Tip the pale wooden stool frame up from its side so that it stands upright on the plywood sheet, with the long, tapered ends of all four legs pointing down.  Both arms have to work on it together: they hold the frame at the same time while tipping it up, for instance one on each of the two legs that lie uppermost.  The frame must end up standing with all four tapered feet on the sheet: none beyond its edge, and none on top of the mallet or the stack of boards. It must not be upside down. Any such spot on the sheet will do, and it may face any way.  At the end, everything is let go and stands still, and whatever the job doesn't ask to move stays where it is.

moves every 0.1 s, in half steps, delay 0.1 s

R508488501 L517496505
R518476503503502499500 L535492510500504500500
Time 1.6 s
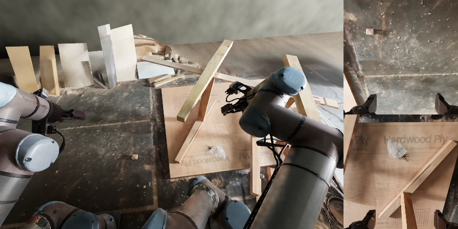C548 R568624364493589546400496491087 L389619354496587550400500493087

R535452509504506500500 L572482520500508500500
R554432512507510499500 L603472528500512500500
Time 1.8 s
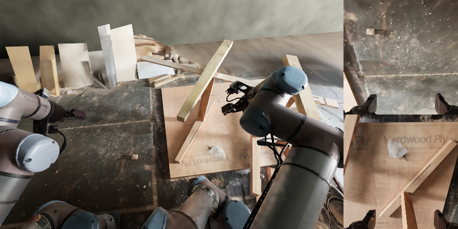C548 R569622364493588546400496492087 L391618354497587550400500494087

R574412520509512499500 L640460538500516500500
R591398526512514498500 L668450545502518501500
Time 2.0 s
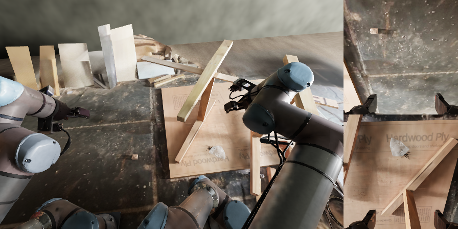C548 R573618365494588548400497494087 L398617356498587550400500497087

R603392533512514498500 L686440548502520501500
R613390537512516497500 L699434549503520499500
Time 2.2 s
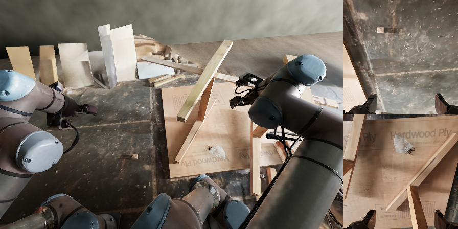C548 R578612367496587550400497497087 L408614359500587550400500501087

R617394543512516497500 L704430547503520499500
R621398547512516497500 L706426546501520498500
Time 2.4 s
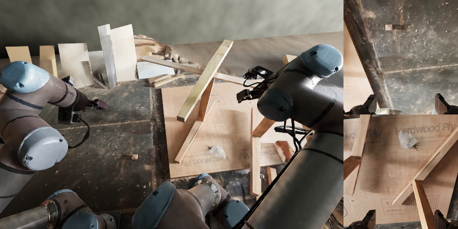C548 R585605369498585552400498500087 L420610362502586550400500505087

R625404553512516497500 L707424544500522500500
R627408558512516498500 L707424544500522500500
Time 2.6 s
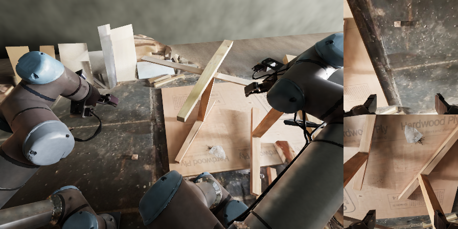C548 R592599372500584554400498503087 L432605365505586550400500509087

R630416563514516497500 L707424544502522501500
R632422569514516497500 L707426544502522501500
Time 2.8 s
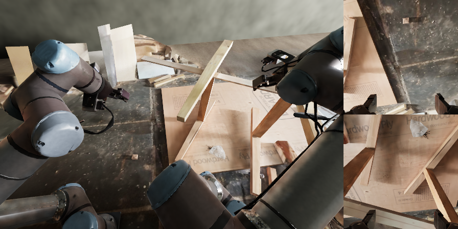C548 R600594376502583556400499506087 L444600368507586550401500514087

R634430574514516497500 L708428547503522499500
R634436578514516497500 L708430547503522499500
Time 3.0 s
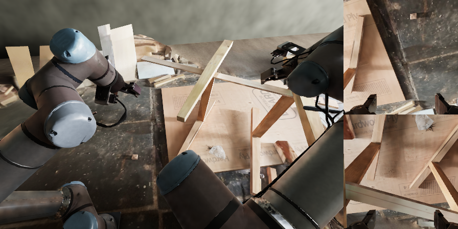C548 R608589380505581559400499510087 L457596371509586550402500518087

R635444586514518497500 L708434551503522499500
R636452590514518497500 L708438551502522501500
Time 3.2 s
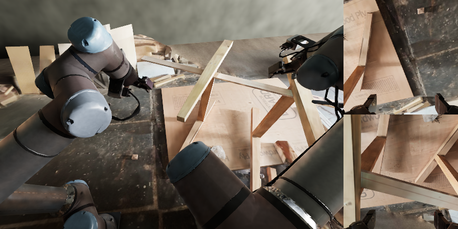C548 R616586385507579561401499513087 L469592374512586550403500523087

R637464597514518497500 L709444556502522501500
R637472602514518497500 L710450558502522501500
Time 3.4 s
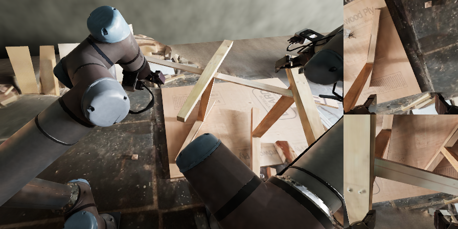C548 R624583390510577563401499517087 L482588377514586550404500527087

R638484610514518497500 L712462564500522500500
R637496617514518497500 L712472568501524498500
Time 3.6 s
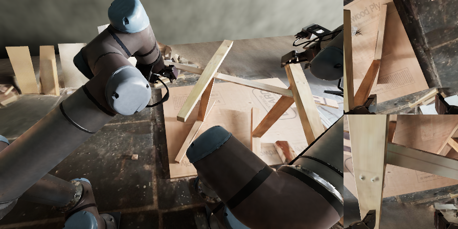C548 R632582396513575564402499520087 L494585381516585550405499532087

R634510624514518497500 L710488574501524498500
R632524630514518497500 L709502580503526499500
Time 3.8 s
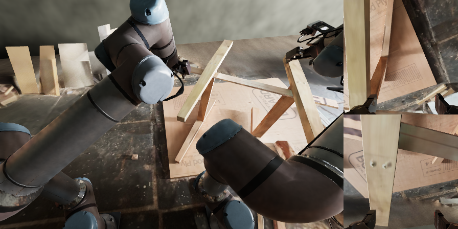C548 R641581403516573566403499524087 L507583385519585549407500536087

R618534626514518497500 L690516578503524499500
R605542621514516497500 L673526578503522499500
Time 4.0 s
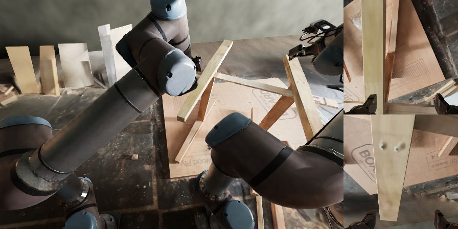C548 R648583411519571567404499528087 L519583390521585548409500541087

R582542600512514498500 L638530565502518501500
R562538580510510498500 L608530552502514501500
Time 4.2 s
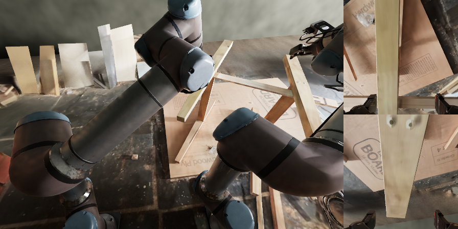C548 R655586418521569569405498531087 L529585394523585548411500545087

R540526554505506498500 L572524535500510500500
R525516532 L543516521
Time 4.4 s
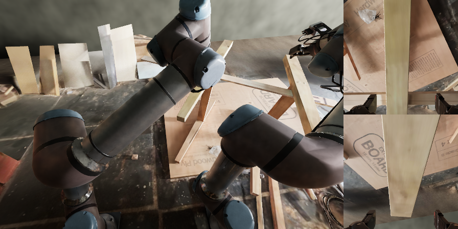C548 R658588423523568570406498533087 L535587397524585547412499547087

R514508519 L523508512
R507504509 L512504507
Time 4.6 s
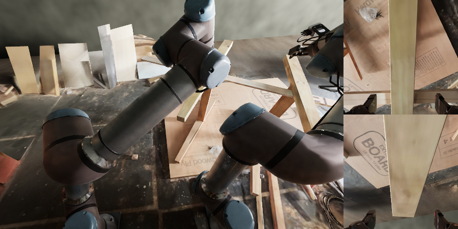C548 R659589424523568570406498533087 L538588398525585547413499549087

R505502504 L505502504
L503500503
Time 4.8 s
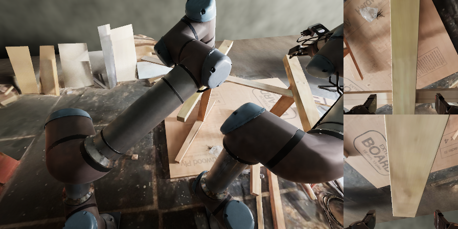C548 R659589425523568570406498533087 L538588399525585546413499549087

hold
hold
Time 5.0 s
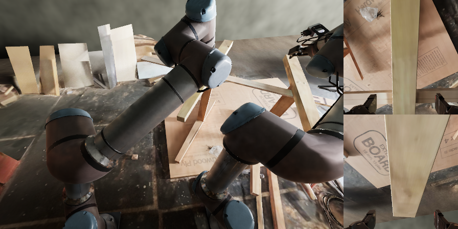C548 R660589425523568570406498533087 L538588399525585546413499549087

R503512508497500503500 L502516505497498503500
R505526515492500503500 L504530510491498505500
R506548526484500506500 L506554516485498509500
R507566535479500509500 L510572522480498511500
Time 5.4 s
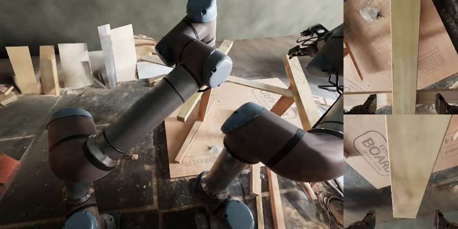C548 R660591426523569568406498533087 L539590399524586545413499549087

R510574539475500509500 L511582524477498512500
R511578541475500509500 L512584527475498513500
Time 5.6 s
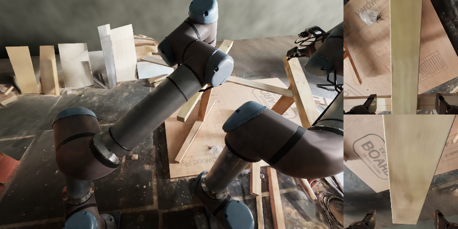C548 R661595428522573565406498534087 L539594401522588541412499548087

R509568534477500508500 L511574524477500512500
R507558529480500507500 L509564521481500509500
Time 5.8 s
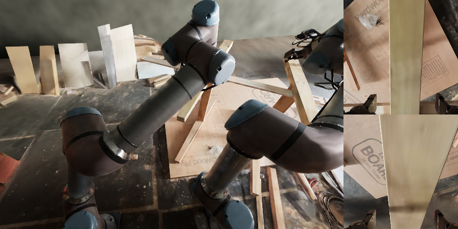C548 R661600431520577561406498534087 L540599402519591537412499548087

R506542522485500505500 L506546516486500507500
R505530515490500504500 L504534510491500505500
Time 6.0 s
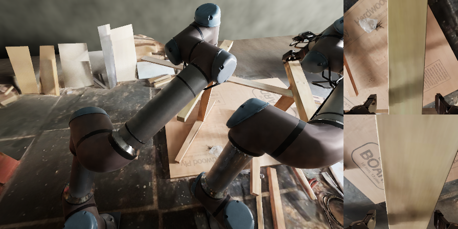C548 R662603432519579558406498534087 L541603403518593533412499548087

R502518510495500502500 L502522505494500504500
R500512504 L501512503
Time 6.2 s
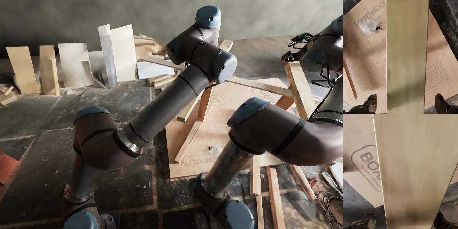C548 R662604433519580557406498534087 L541605404517593532412499548087

R499506502 L501508503
R499504502 L499504502
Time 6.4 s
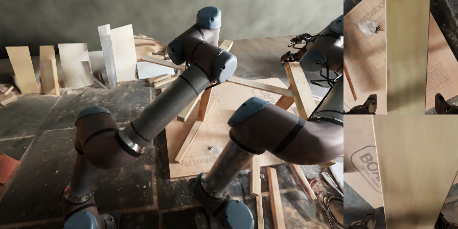C548 R662605433519581556406498534087 L541605404516594531412499548087

hold
hold
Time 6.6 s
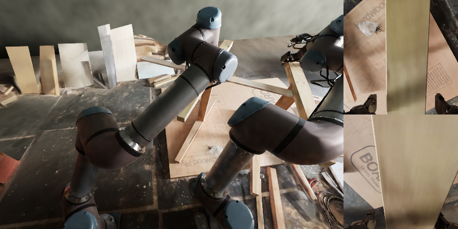C548 R662605433519580556406498534087 L541605404516594531412499548087

hold
hold
R499504502497500501460 L502504501500500500460
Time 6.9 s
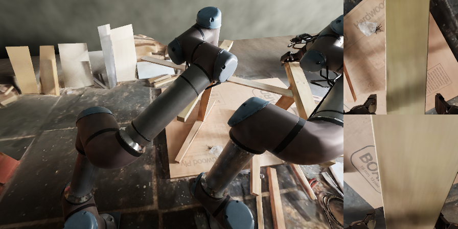C548 R662605433519581556406498534087 L541605404516594531412499548087

R499508502497498501460 L502506501500500500460
R499506502497498501460 L502506501500500500460
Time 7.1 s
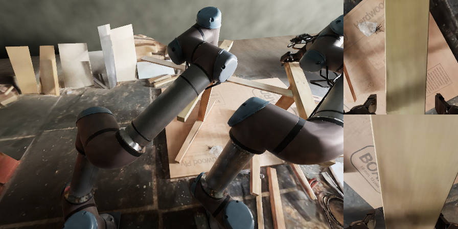C548 R662606434518581556406498534087 L541606404516594531412499548087

L502506501
R500500500498500499460 L500502500500500500460
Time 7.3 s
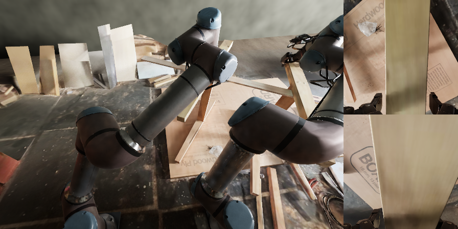C548 R662606434518581556406498533062 L541606404516594531412499548059

R500500500500500500460 L500500500500500500460
R503500499500500500460 L495500502499498502460
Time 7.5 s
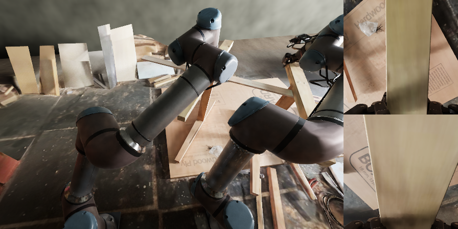C548 R662606434518581556406498533056 L541606404516594530412500548049

R503500499500500500460 L495500502499498502460
R503500499500500500460 L495500502499498502460
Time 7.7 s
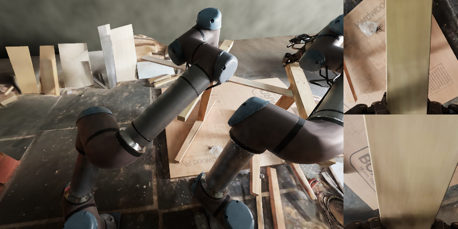C548 R662606434518581556406498533056 L541606404516594530412500548049

L497500503
L497500503
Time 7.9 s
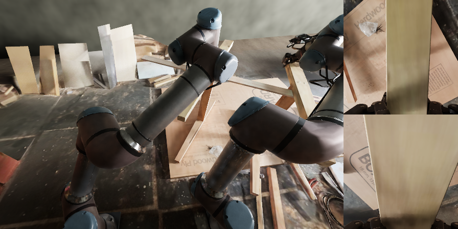C548 R662606434518581556406498533056 L541606404516594530412500548049

L497500503
L497500503
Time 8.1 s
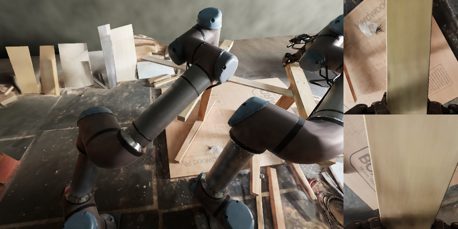C548 R662606434518581556406498533056 L541606404516594530412499548049

L497500503
R503494499 L495494502
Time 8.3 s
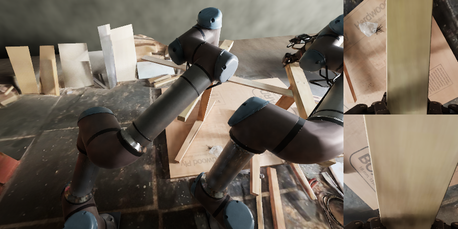C548 R662606434518581556406498533056 L541606404516594530412499548049

R501486498498500499490 L495488502
R501472498 L495478502499500497490
R499458497497500497490 L493468501
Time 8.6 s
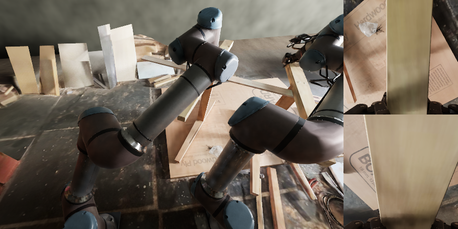C548 R662606434517582555406498533056 L541606404515594530412499548049

R492434499500500494490 L489456500500500494490
R487416499502500490490 L484450497504498491490
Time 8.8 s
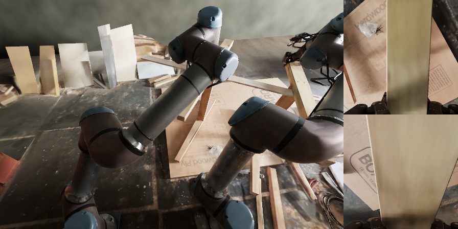C548 R661603434518582555406498533056 L541605404516594529412500548049

R478400501507498488490 L477446499507498488490
R471386503510498487490 L470442498512498488490
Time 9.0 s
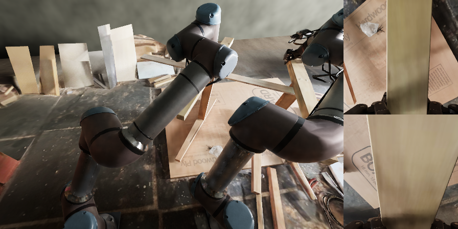C548 R660599434519581555406500533056 L540603404517594530412501548049

R463378506514498487490 L462436503514498487490
R456370505519498486490 L457434508519498486490
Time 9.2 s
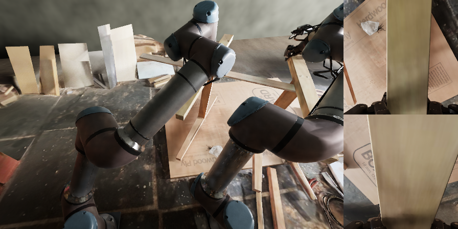C548 R659592435521580557405502532056 L539600404519593532412502547049

R450370511521500487490 L452436517521498487490
R446372514525500487490 L446438525524498489490
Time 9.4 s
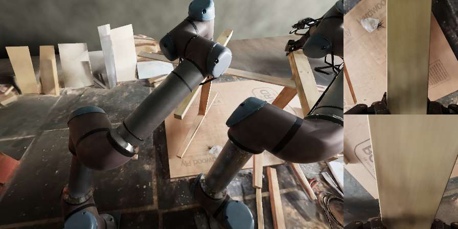C548 R656586435522577559405503532056 L536597405522591535412503547049

R442372523525500487490 L443440537525500487490
R440374529527502488490 L441442547527500488490
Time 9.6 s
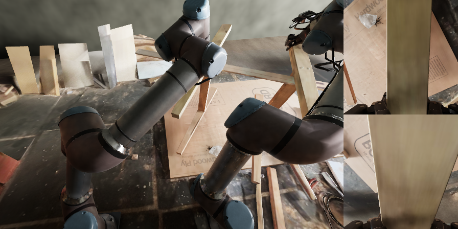C548 R653579436524574563405503532056 L533594406523589539412502547049

R437378536527502488490 L438446560527502488490
R435382540527502488490 L435450570527502488490
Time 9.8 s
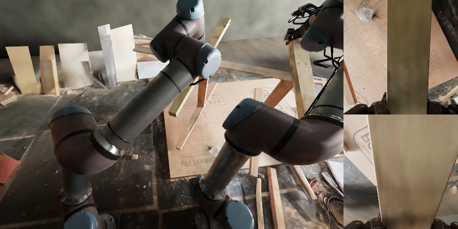C548 R649572439526570567406504533056 L530591410526586544412502548049

R432388547527504488490 L433454582526502489490
R432392554527504488490 L431458590524502489490
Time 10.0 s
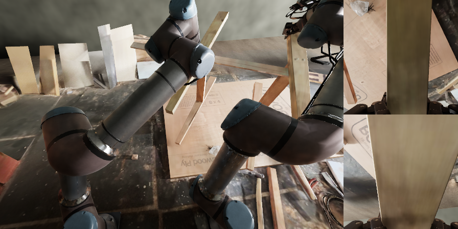C548 R645566441528566570406504533056 L526589414528583548412502548049

R429398559524504489490 L430462599524504489490
R430408564524504489490 L431466606524504489490
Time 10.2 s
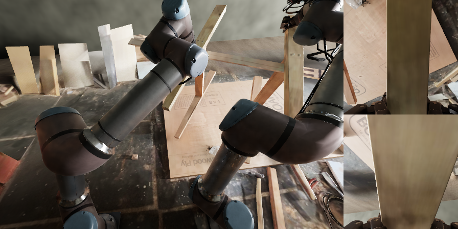C548 R641560445530561573406504534056 L523587420530580552413501549049

R431414566524504490490 L432470610524504490490
R431418566524506489490 L431472612524504490490
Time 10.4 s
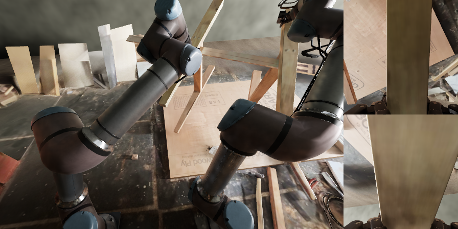C548 R636555449531558576407505535056 L518585426532577555413501550049

R429422565523506488490 L433478613524504490490
R427424565524506489490 L432482615522504490490
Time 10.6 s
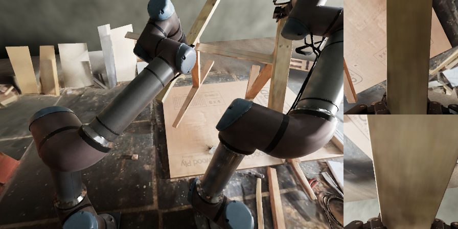C548 R632551453533554578407505536056 L515584433534574558414500551049

R425424564524504489490 L431484612524504490490
R422426562526504489490 L429486611524502489490
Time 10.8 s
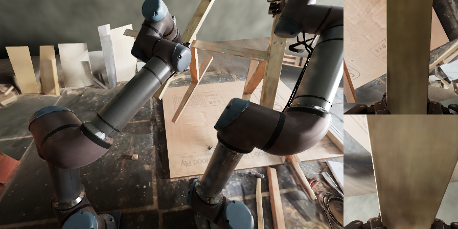C548 R628548457535549579408505538056 L511583440536570561414499551049

R418426556527502488490 L427488606526502489490
R413426552529502488490 L425490601527500488490
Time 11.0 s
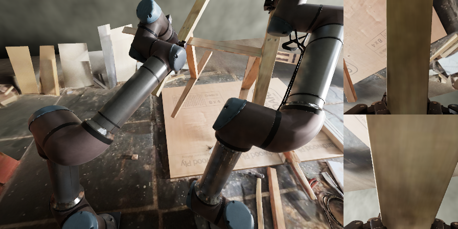C548 R623544461537545582408505539056 L507583446538566564415499552049

R412428539530500486490 L427494586529500488490
R412430528531500487490 L428496574529498488490
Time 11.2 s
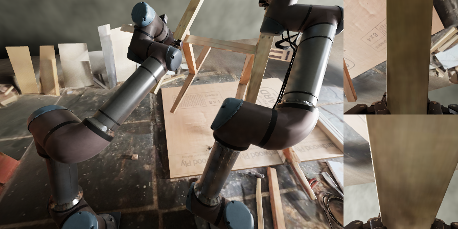C548 R618541465538539584408506539056 L502583452540562568415498552049

R415434512531498487490 L431498551531496489490
R418442498531496489490 L434500533530494491490
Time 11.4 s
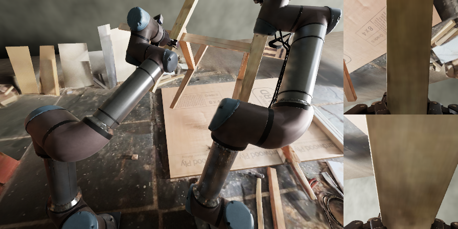C548 R613538467539533586408506539056 L498583457541557571414497552049

R422442480531494489490 L438496508531492489490
R424440464531492489490 L443496491529492488490
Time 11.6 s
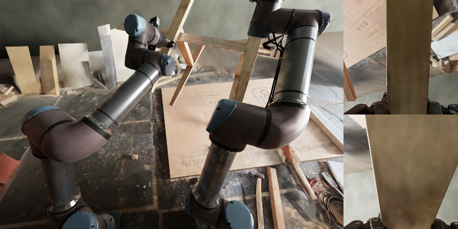C548 R608535467539528588408505539056 L495584458541552575414496550049

R427446452531490489490 L446500475528490490490
R429448442531490489490 L449502461528490490490
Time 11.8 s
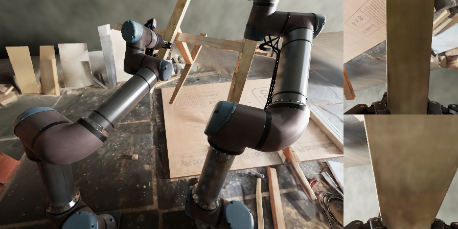C548 R604533466538522590407505537056 L492584458541546579413495549049

R431452432531488489490 L453504447528488490490
R435456423529488488490 L457508438528488490490
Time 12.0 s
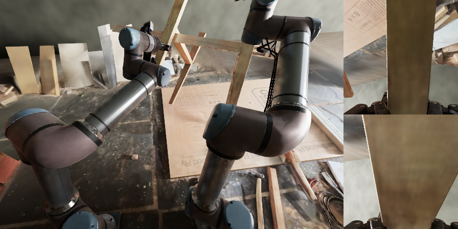C548 R600531463536516592407505536056 L489585455540541582412494547050

R437458413529488488490 L461512427526488489490
R438462406526488489490 L463514417524488489490
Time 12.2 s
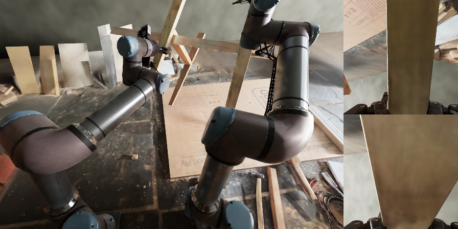C548 R597530459534510593406505534056 L487586452539536585411493544050

R439466398524488489490 L465518409523488488490
R441470393524488489490 L468522402523488488490
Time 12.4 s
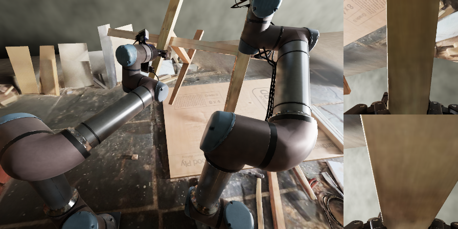C548 R593528454532505595405505532056 L484587447538531587409493542050

R445474388523488488490 L472526397520488489490
R446478386523488488490 L475528396520488489490
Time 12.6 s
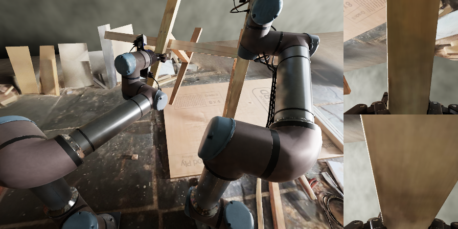C548 R590528448530501596405506530056 L483589441536526589408493539050

R450482383523488488490 L478532393520488489490
R452486382523488488490 L480534394520488489490
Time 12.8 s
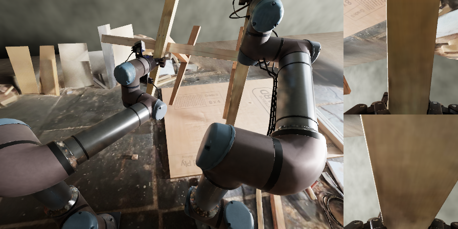C548 R587527442527496596404507528056 L481592435535522591407493537050

R455490381524488489490 L483538395522488490490
R459494381524488489490 L485540396522488490490
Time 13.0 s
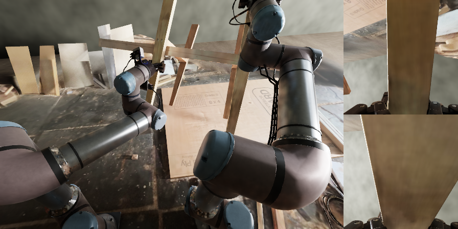C548 R585528435525492596404507526056 L480594428533518593406494534050

R463500382524488490490 L491544398522488490490
R468506385524488490490 L494546402522488490490
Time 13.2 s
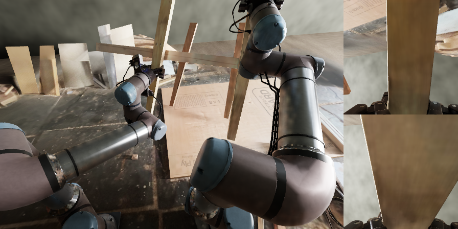C548 R583528429522487597403508524056 L480597422531513594405494532050

R474508391521490491490 L496544412519490491490
R479510400518490493490 L499542419517490492490
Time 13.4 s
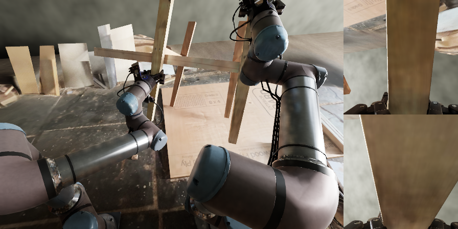C548 R581529422520483596403509522056 L480600417529508595405495529050

R484508415516492494490 L499534435514492493490
R487506429514494493490 L501528446513494495490
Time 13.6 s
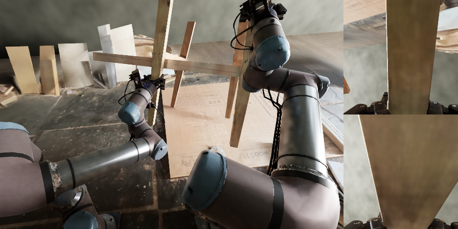C548 R581530417518479596403509520056 L480603412527505596404495527050

R490502448510496496490 L502518464508496497490
R492498466508498497490 L500510478505498498490
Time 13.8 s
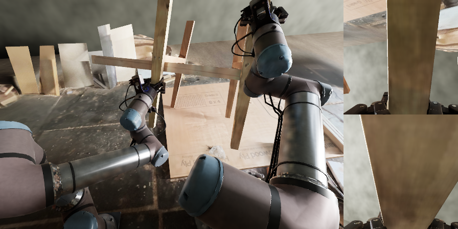C548 R580531413517477596402510519056 L480605409526502596404495526050

R494494478505500498490 L501506487
R495492485 L500502494
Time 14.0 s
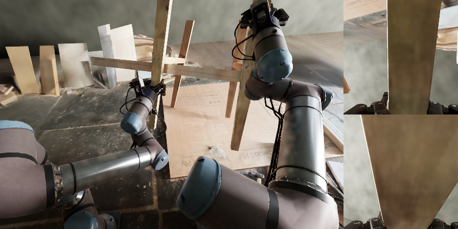C548 R580532412516476596402510519056 L480605408526501597404495526050

R496492490
R495492491
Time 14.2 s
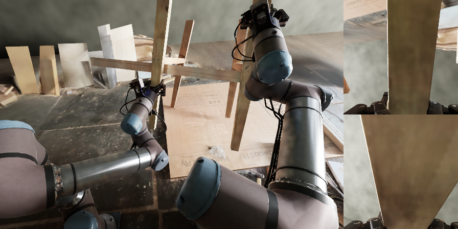C548 R580532411516475596402510519056 L480605408526501597403495526050

R497490492
R497490492
R494492482503498497490 L502504490503498499490
R491494470506498496490 L503508482505498498490
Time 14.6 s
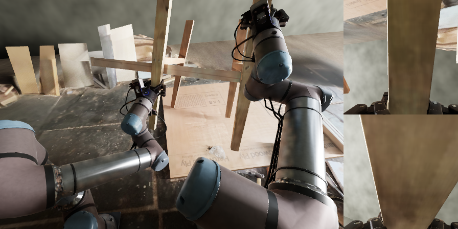C548 R580532411517475596402510519056 L480605407526501597403495526050

R487496458508496497490 L504512476506498496490
R484498450509496495490 L504514469506496496490
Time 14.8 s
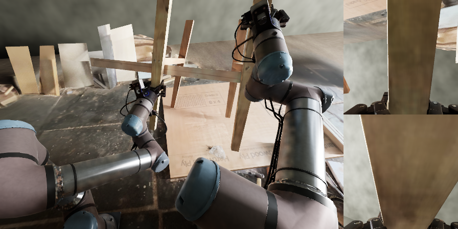C548 R580532410516475595402510519056 L480606406525500597403495525050

R483498447510496496490 L503516467508496497490
R481500448509496495490 L502516468508496497490
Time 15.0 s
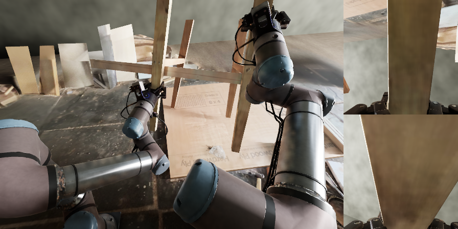C548 R580533407516473595402510519056 L480607404524498597403496524051

R482500449510496496490 L504518469508498497490
R485502448509496495490 L507520468508498497490
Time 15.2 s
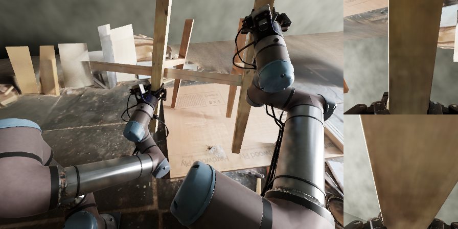C548 R579533404515472595402510519056 L480608402523496597403496523051

R488502447510496496490 L509522469508498497490
R488504445510496496490 L511522468508498497490
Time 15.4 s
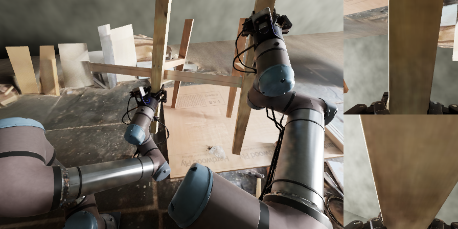C548 R579534402514470594402511518056 L481609400523495597403496523051

R490504446510496496490 L511524468507498499490
R490504448509496495490 L512522471507500499490
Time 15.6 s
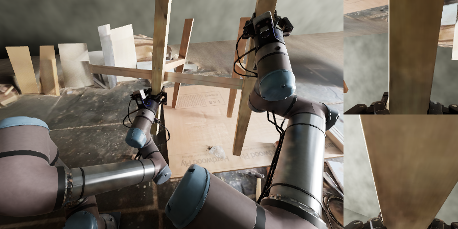C548 R579534399514468594402511518056 L481611399522493597402497522051

R493506449509496495490 L514524473507500499490
R493506449509496495490 L515526474507500499490
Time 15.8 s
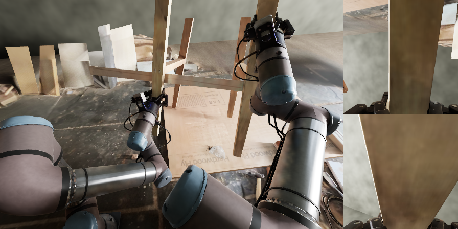C548 R579535396513467593402511518056 L482612397522491597402497522051

R495508450509496495490 L517528475507500499490
R498510449509498495490 L519530475507500499490
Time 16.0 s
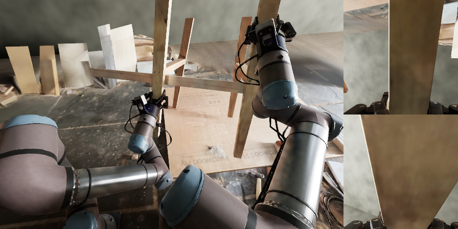C548 R579536393512465593402511517056 L482613395522490597402497521051

R498512449509498495490 L520530474507500499490
R496512453508498497490 L519528475
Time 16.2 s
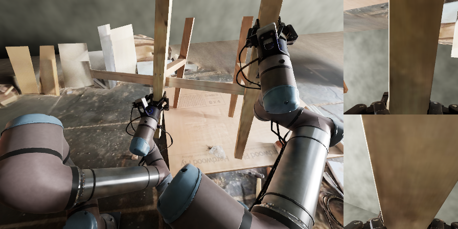C548 R580537391512464592402512517056 L483615394521488597402497521051

R498514454508498497490 L520528478504500500490
R500514454508498497490 L522530479506500500490
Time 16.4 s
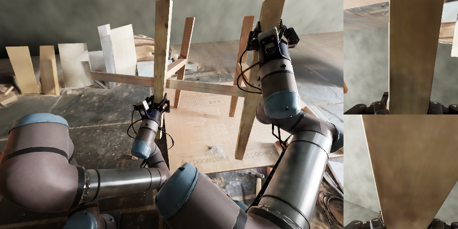C548 R580538388512462592402512517056 L484616392521487597402498521051

R502516455509498495490 L526530480506500500490
R504516454509498495490 L526530480507500499490
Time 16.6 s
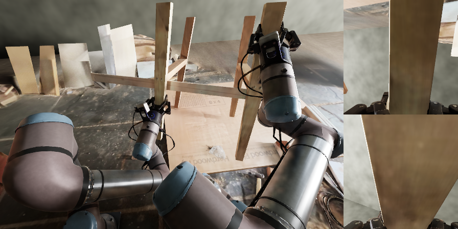C548 R581539385512461591402512517056 L485618391521485597402498521051

R504516454509498495490 L527530481507500499490
R503516458508500497490 L527528483507502499490
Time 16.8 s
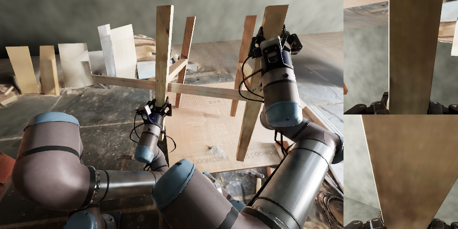C548 R581541383511459591402512517056 L486620390520484597402498520051

R503518458508500497490 L527528483507502499490
R504520460508500497490 L528530486507502499490
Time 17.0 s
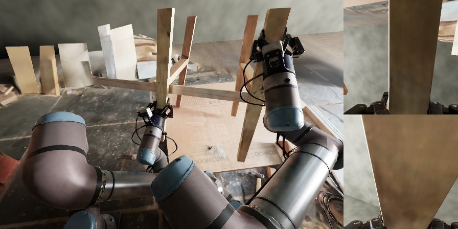C548 R582542381511458590402512518056 L488622389520482596402498520051

R506520459508500497490 L530530485506502500490
R508522460507500494490 L532530485506502500490
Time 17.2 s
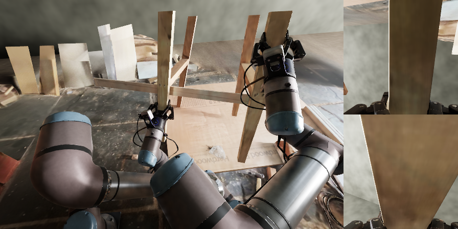C548 R583543378511456589402512518056 L489623388520481596402498520051

R508522460507500494490 L532532485506502500490
R507520462506500496490 L531528487506502500490
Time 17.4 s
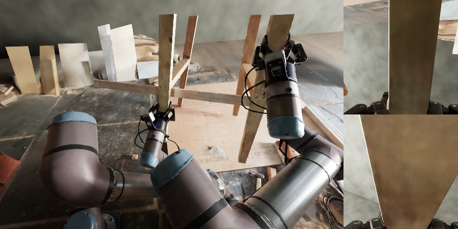C548 R584545376511455589402512518056 L490625387521479596402498521051

R509522465506500496490 L531530489507502499490
R510524465506500496490 L530530491507502499490
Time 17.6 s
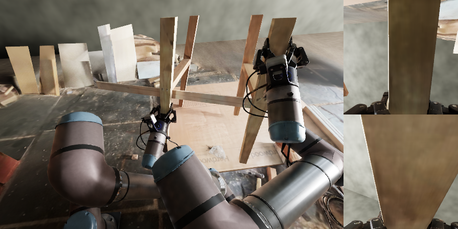C548 R585546374511454588403513519056 L492627386521478595402498521051

R512526466508498497490 L532530492507502499490
R514528467508498497490 L532532492506502500490
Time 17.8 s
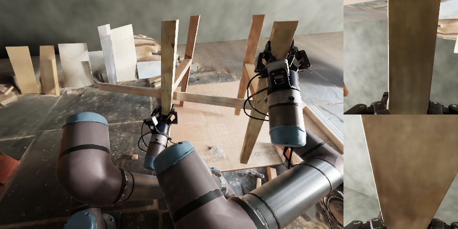C548 R586547372511452587403513519056 L493629386521477595402498521051

R514528467508500497490 L532532492506500500490
R514528471506500496490 L529530493506500500490
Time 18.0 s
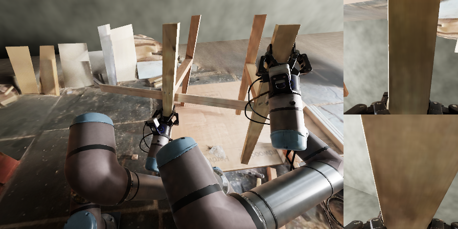C548 R587549370510451586403513519056 L495631385521475595402498521051

R515530474505500498490 L528530495506500500490
R517532475505500498490 L530530495506502500490
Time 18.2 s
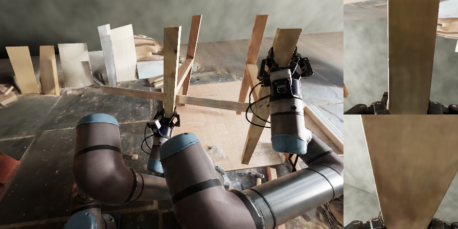C548 R588551368510450586403513519056 L496633385521474594402498521051

R518534477507500499490 L529530497506502500490
R518534477507500499490 L529530497508502501490
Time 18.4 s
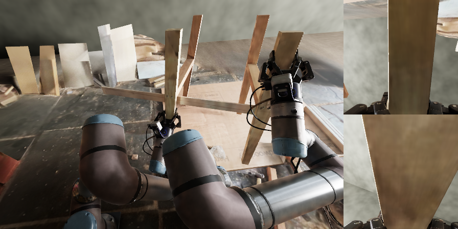C548 R590553366510449585403513519056 L498635385521473594402498521051

R520536478507500499490 L529530497508502501490
R517532479507500499490 L529528497508502501490
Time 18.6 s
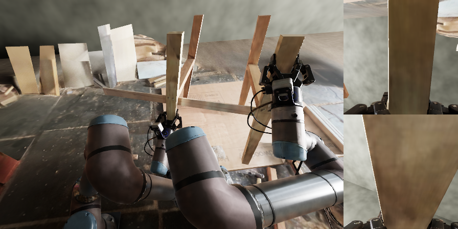C548 R591555365510447584403512520056 L499636384521471594402498521050

R519534482 L529528499507500503490
R519536482506500500490 L528528501507500503490
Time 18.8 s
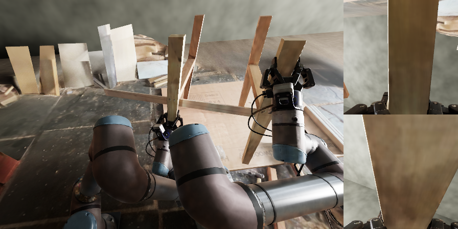C548 R592557364510446583403512520056 L500638384521470593402497521050

R520536484 L527530503506500502490
R519536486506498500490 L527528503506500502490
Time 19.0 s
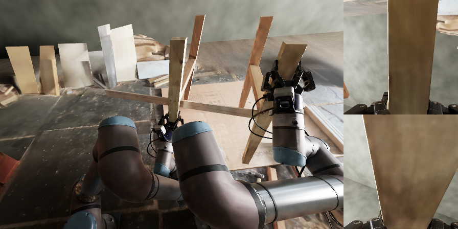C548 R594559363511445583403512520056 L502640384521469593402497521050

R518534488506498500490 L525528502506500502490
R515532489 L523526501506500502490
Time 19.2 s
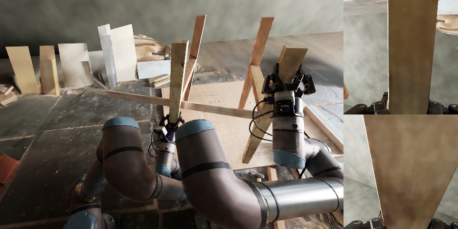C548 R595561362510444582403511520056 L503642385520468593402496520050

R513528490 L521522502506500502490
R512526492504500500490 L519520501
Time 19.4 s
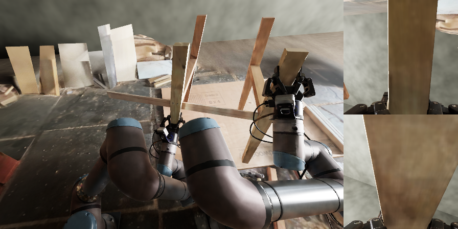C548 R596563361510443582403511520056 L504643385520467592402496520050

R511524494 L518518503506500502490
R510522496504498500490 L516516504
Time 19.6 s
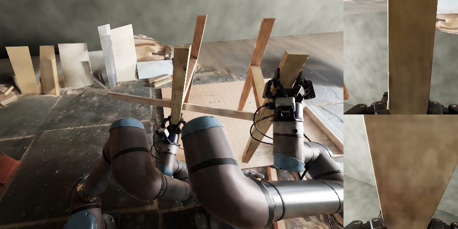C548 R597565361510443581403510520056 L505644385520466592402496520050

R508520497 L516516504
R507518499 L514514504
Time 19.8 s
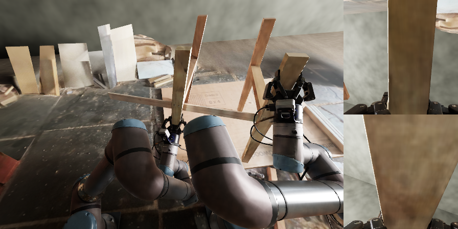C548 R598566361510442581403510520056 L506646385520465592402495520050

R505518498 L511512505504500502490
R505516498503500499490 L511512505
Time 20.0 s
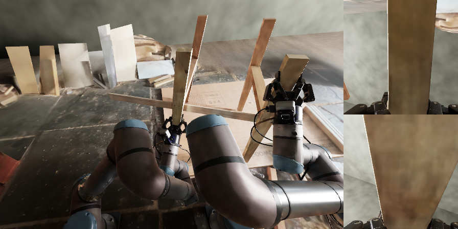C548 R599567361510441580402510519056 L506646385520465592402495520050

R504514500 L509510504
R504512500 L509510504
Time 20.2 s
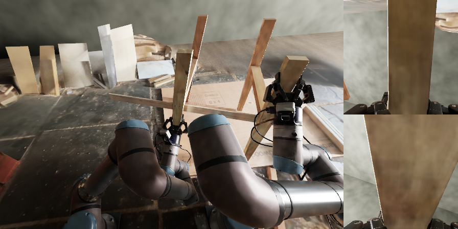C548 R599568360510441580402510519056 L506647385520465591402495519050

R503510499503500499490 L507508503504500502490
R503510499 L507508503
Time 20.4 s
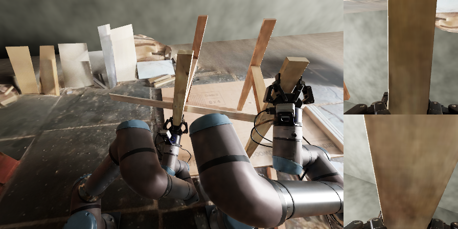C548 R600569360510441580402510520056 L507648386520464591402495519050

R501508498 L507506503
R501508498 L507506503
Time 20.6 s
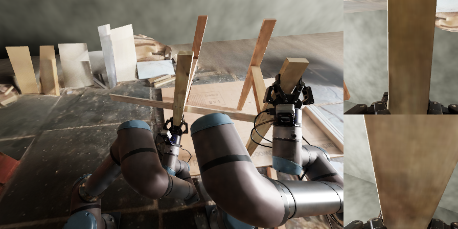C548 R600570360510440580402510520056 L507648386520464591402495519050

R500508500 L507504503
R500508500503498499490 L507504503
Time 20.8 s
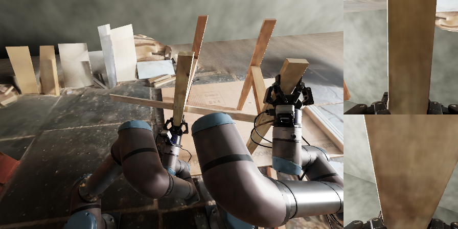C548 R600570360510440579402510520056 L507649386520463591402495519050

R500508500 L507504503
R500506500 L506504502
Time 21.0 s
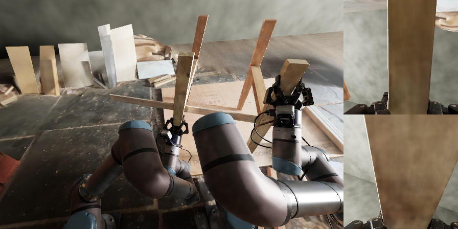C548 R600571360510440579402509519056 L507649386520463591402494519050

R500506500 L506504502504500502490
R500506500 L506504502
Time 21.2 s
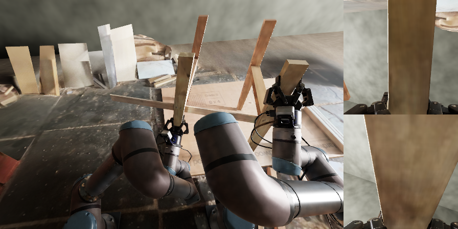C548 R601571360510439579402509519056 L508649386520463591402494519050

R500506500 L506504502
R500506500 L506504502
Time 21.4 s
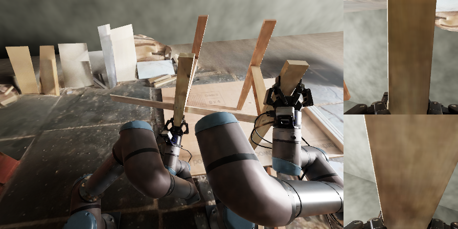C548 R601571360510439579402509519056 L508650386520463591402494519050

R500506500 L506504502
R500504500 L506502502
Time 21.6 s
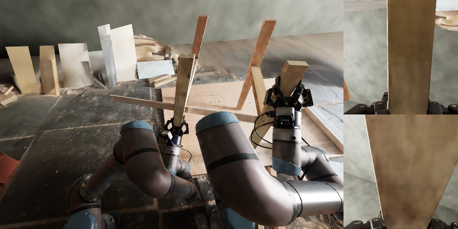C548 R601572360509439579402509519056 L508650386520462591402494519050

L506502502
L504500502
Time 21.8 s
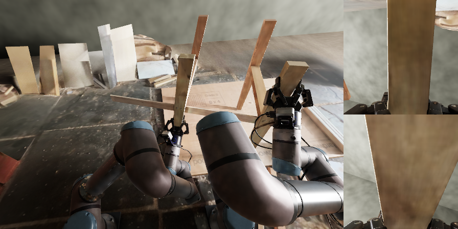C548 R601572360509439579402509519056 L508650386520462590402494519050

L504500502
L504500500
L504500500
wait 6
R496500498502500501532 L503500499499500502538
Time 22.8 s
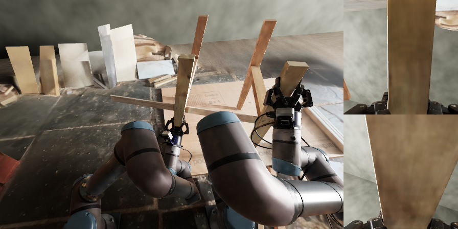C548 R601572360509439579402509519056 L508650386520462590402494519050

R497498497502500501532 L503498497499502502538
R497498497503500499532 L503498497499500502538
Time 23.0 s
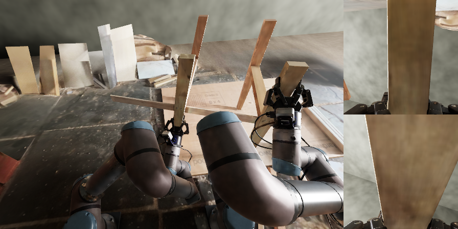C548 R601572360510439579402509519056 L508650386520462590402494519050

R495498496503500499532 L503498497499502502538
R495490485507500499529 L499496487500500500532
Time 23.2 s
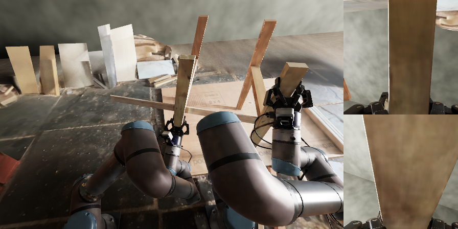C548 R601572360509439578402509519073 L508650386520462591402493519070

R493484475510500498514 L496494479500500500517
R490470452519498495500 L492492457
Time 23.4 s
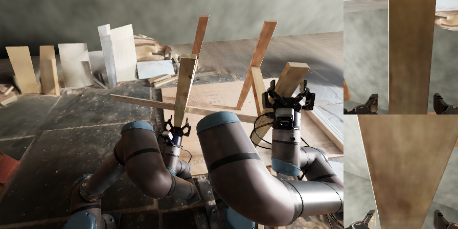C548 R601572359509438578402509519087 L508650385520463591402493519088

R485458433528498495500 L487488438
R482450419534496492500 L485486427
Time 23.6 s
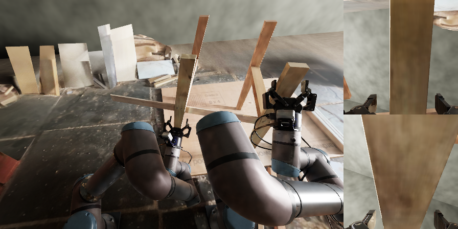C548 R600570356509434575402509519087 L508650383520463591402494519088

R481446412538496492500 L484484419
R481452422534496492500 L486486431
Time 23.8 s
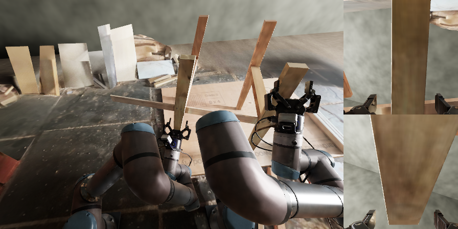C548 R599567351507429570402509519087 L507649378520462591402494519088

R484460435527498492500 L488488441
R488472456518498494500 L490492461
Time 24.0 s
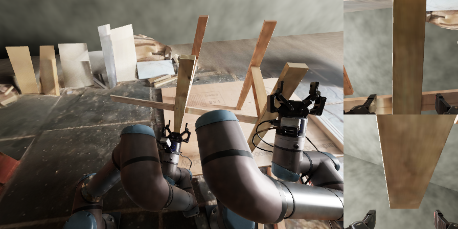C548 R598564346506424564402509519087 L506648374520462591402494519088

R492482473510500496500 L495494476
R495490485505500498500 L497496488
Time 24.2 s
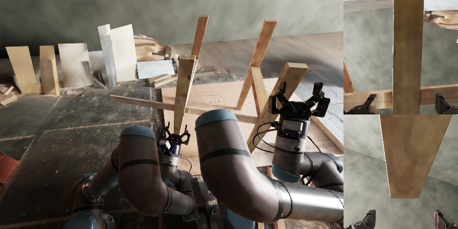C548 R598563344505422562402509519087 L506648371520463591402494519088

R497494492 L498498495
R497496497
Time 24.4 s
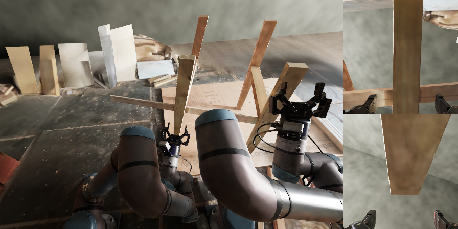C548 R598562343505421561402509519087 L505648371520463591402494519088

hold
hold
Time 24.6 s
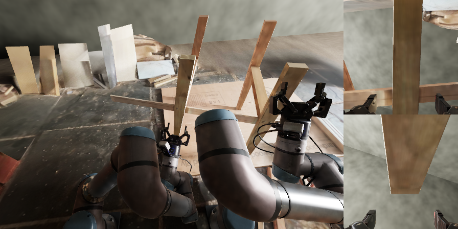C548 R598562343505421561402509519087 L505648371520463591402494519088

hold
hold
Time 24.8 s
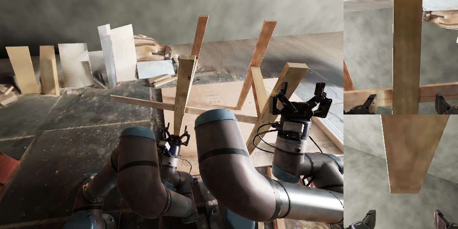C548 R597562343504421561402509519087 L505648371520463591402494519088

hold
hold
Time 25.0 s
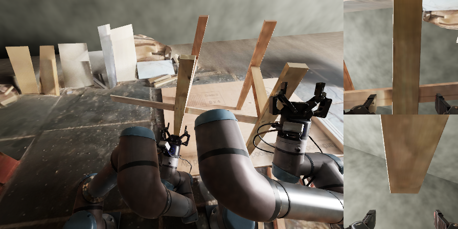C548 R597562343504421561402509519087 L505648371520463591402494519088

hold
hold
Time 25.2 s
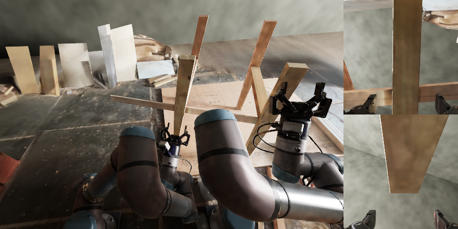C548 R597562343504421561402509519087 L505648371520462591402494519088

hold
hold
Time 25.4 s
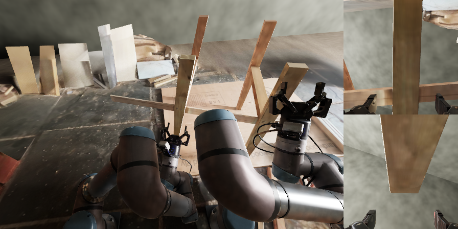C548 R597562343504421561402509519087 L505648371520462590402493519088

hold
hold
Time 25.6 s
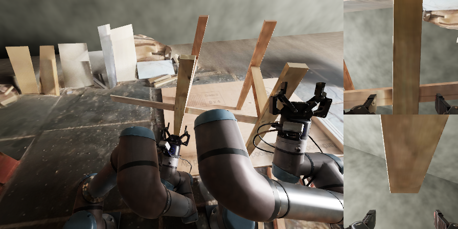C548 R597562343504421561402509519087 L505648371520462590402493519088

done
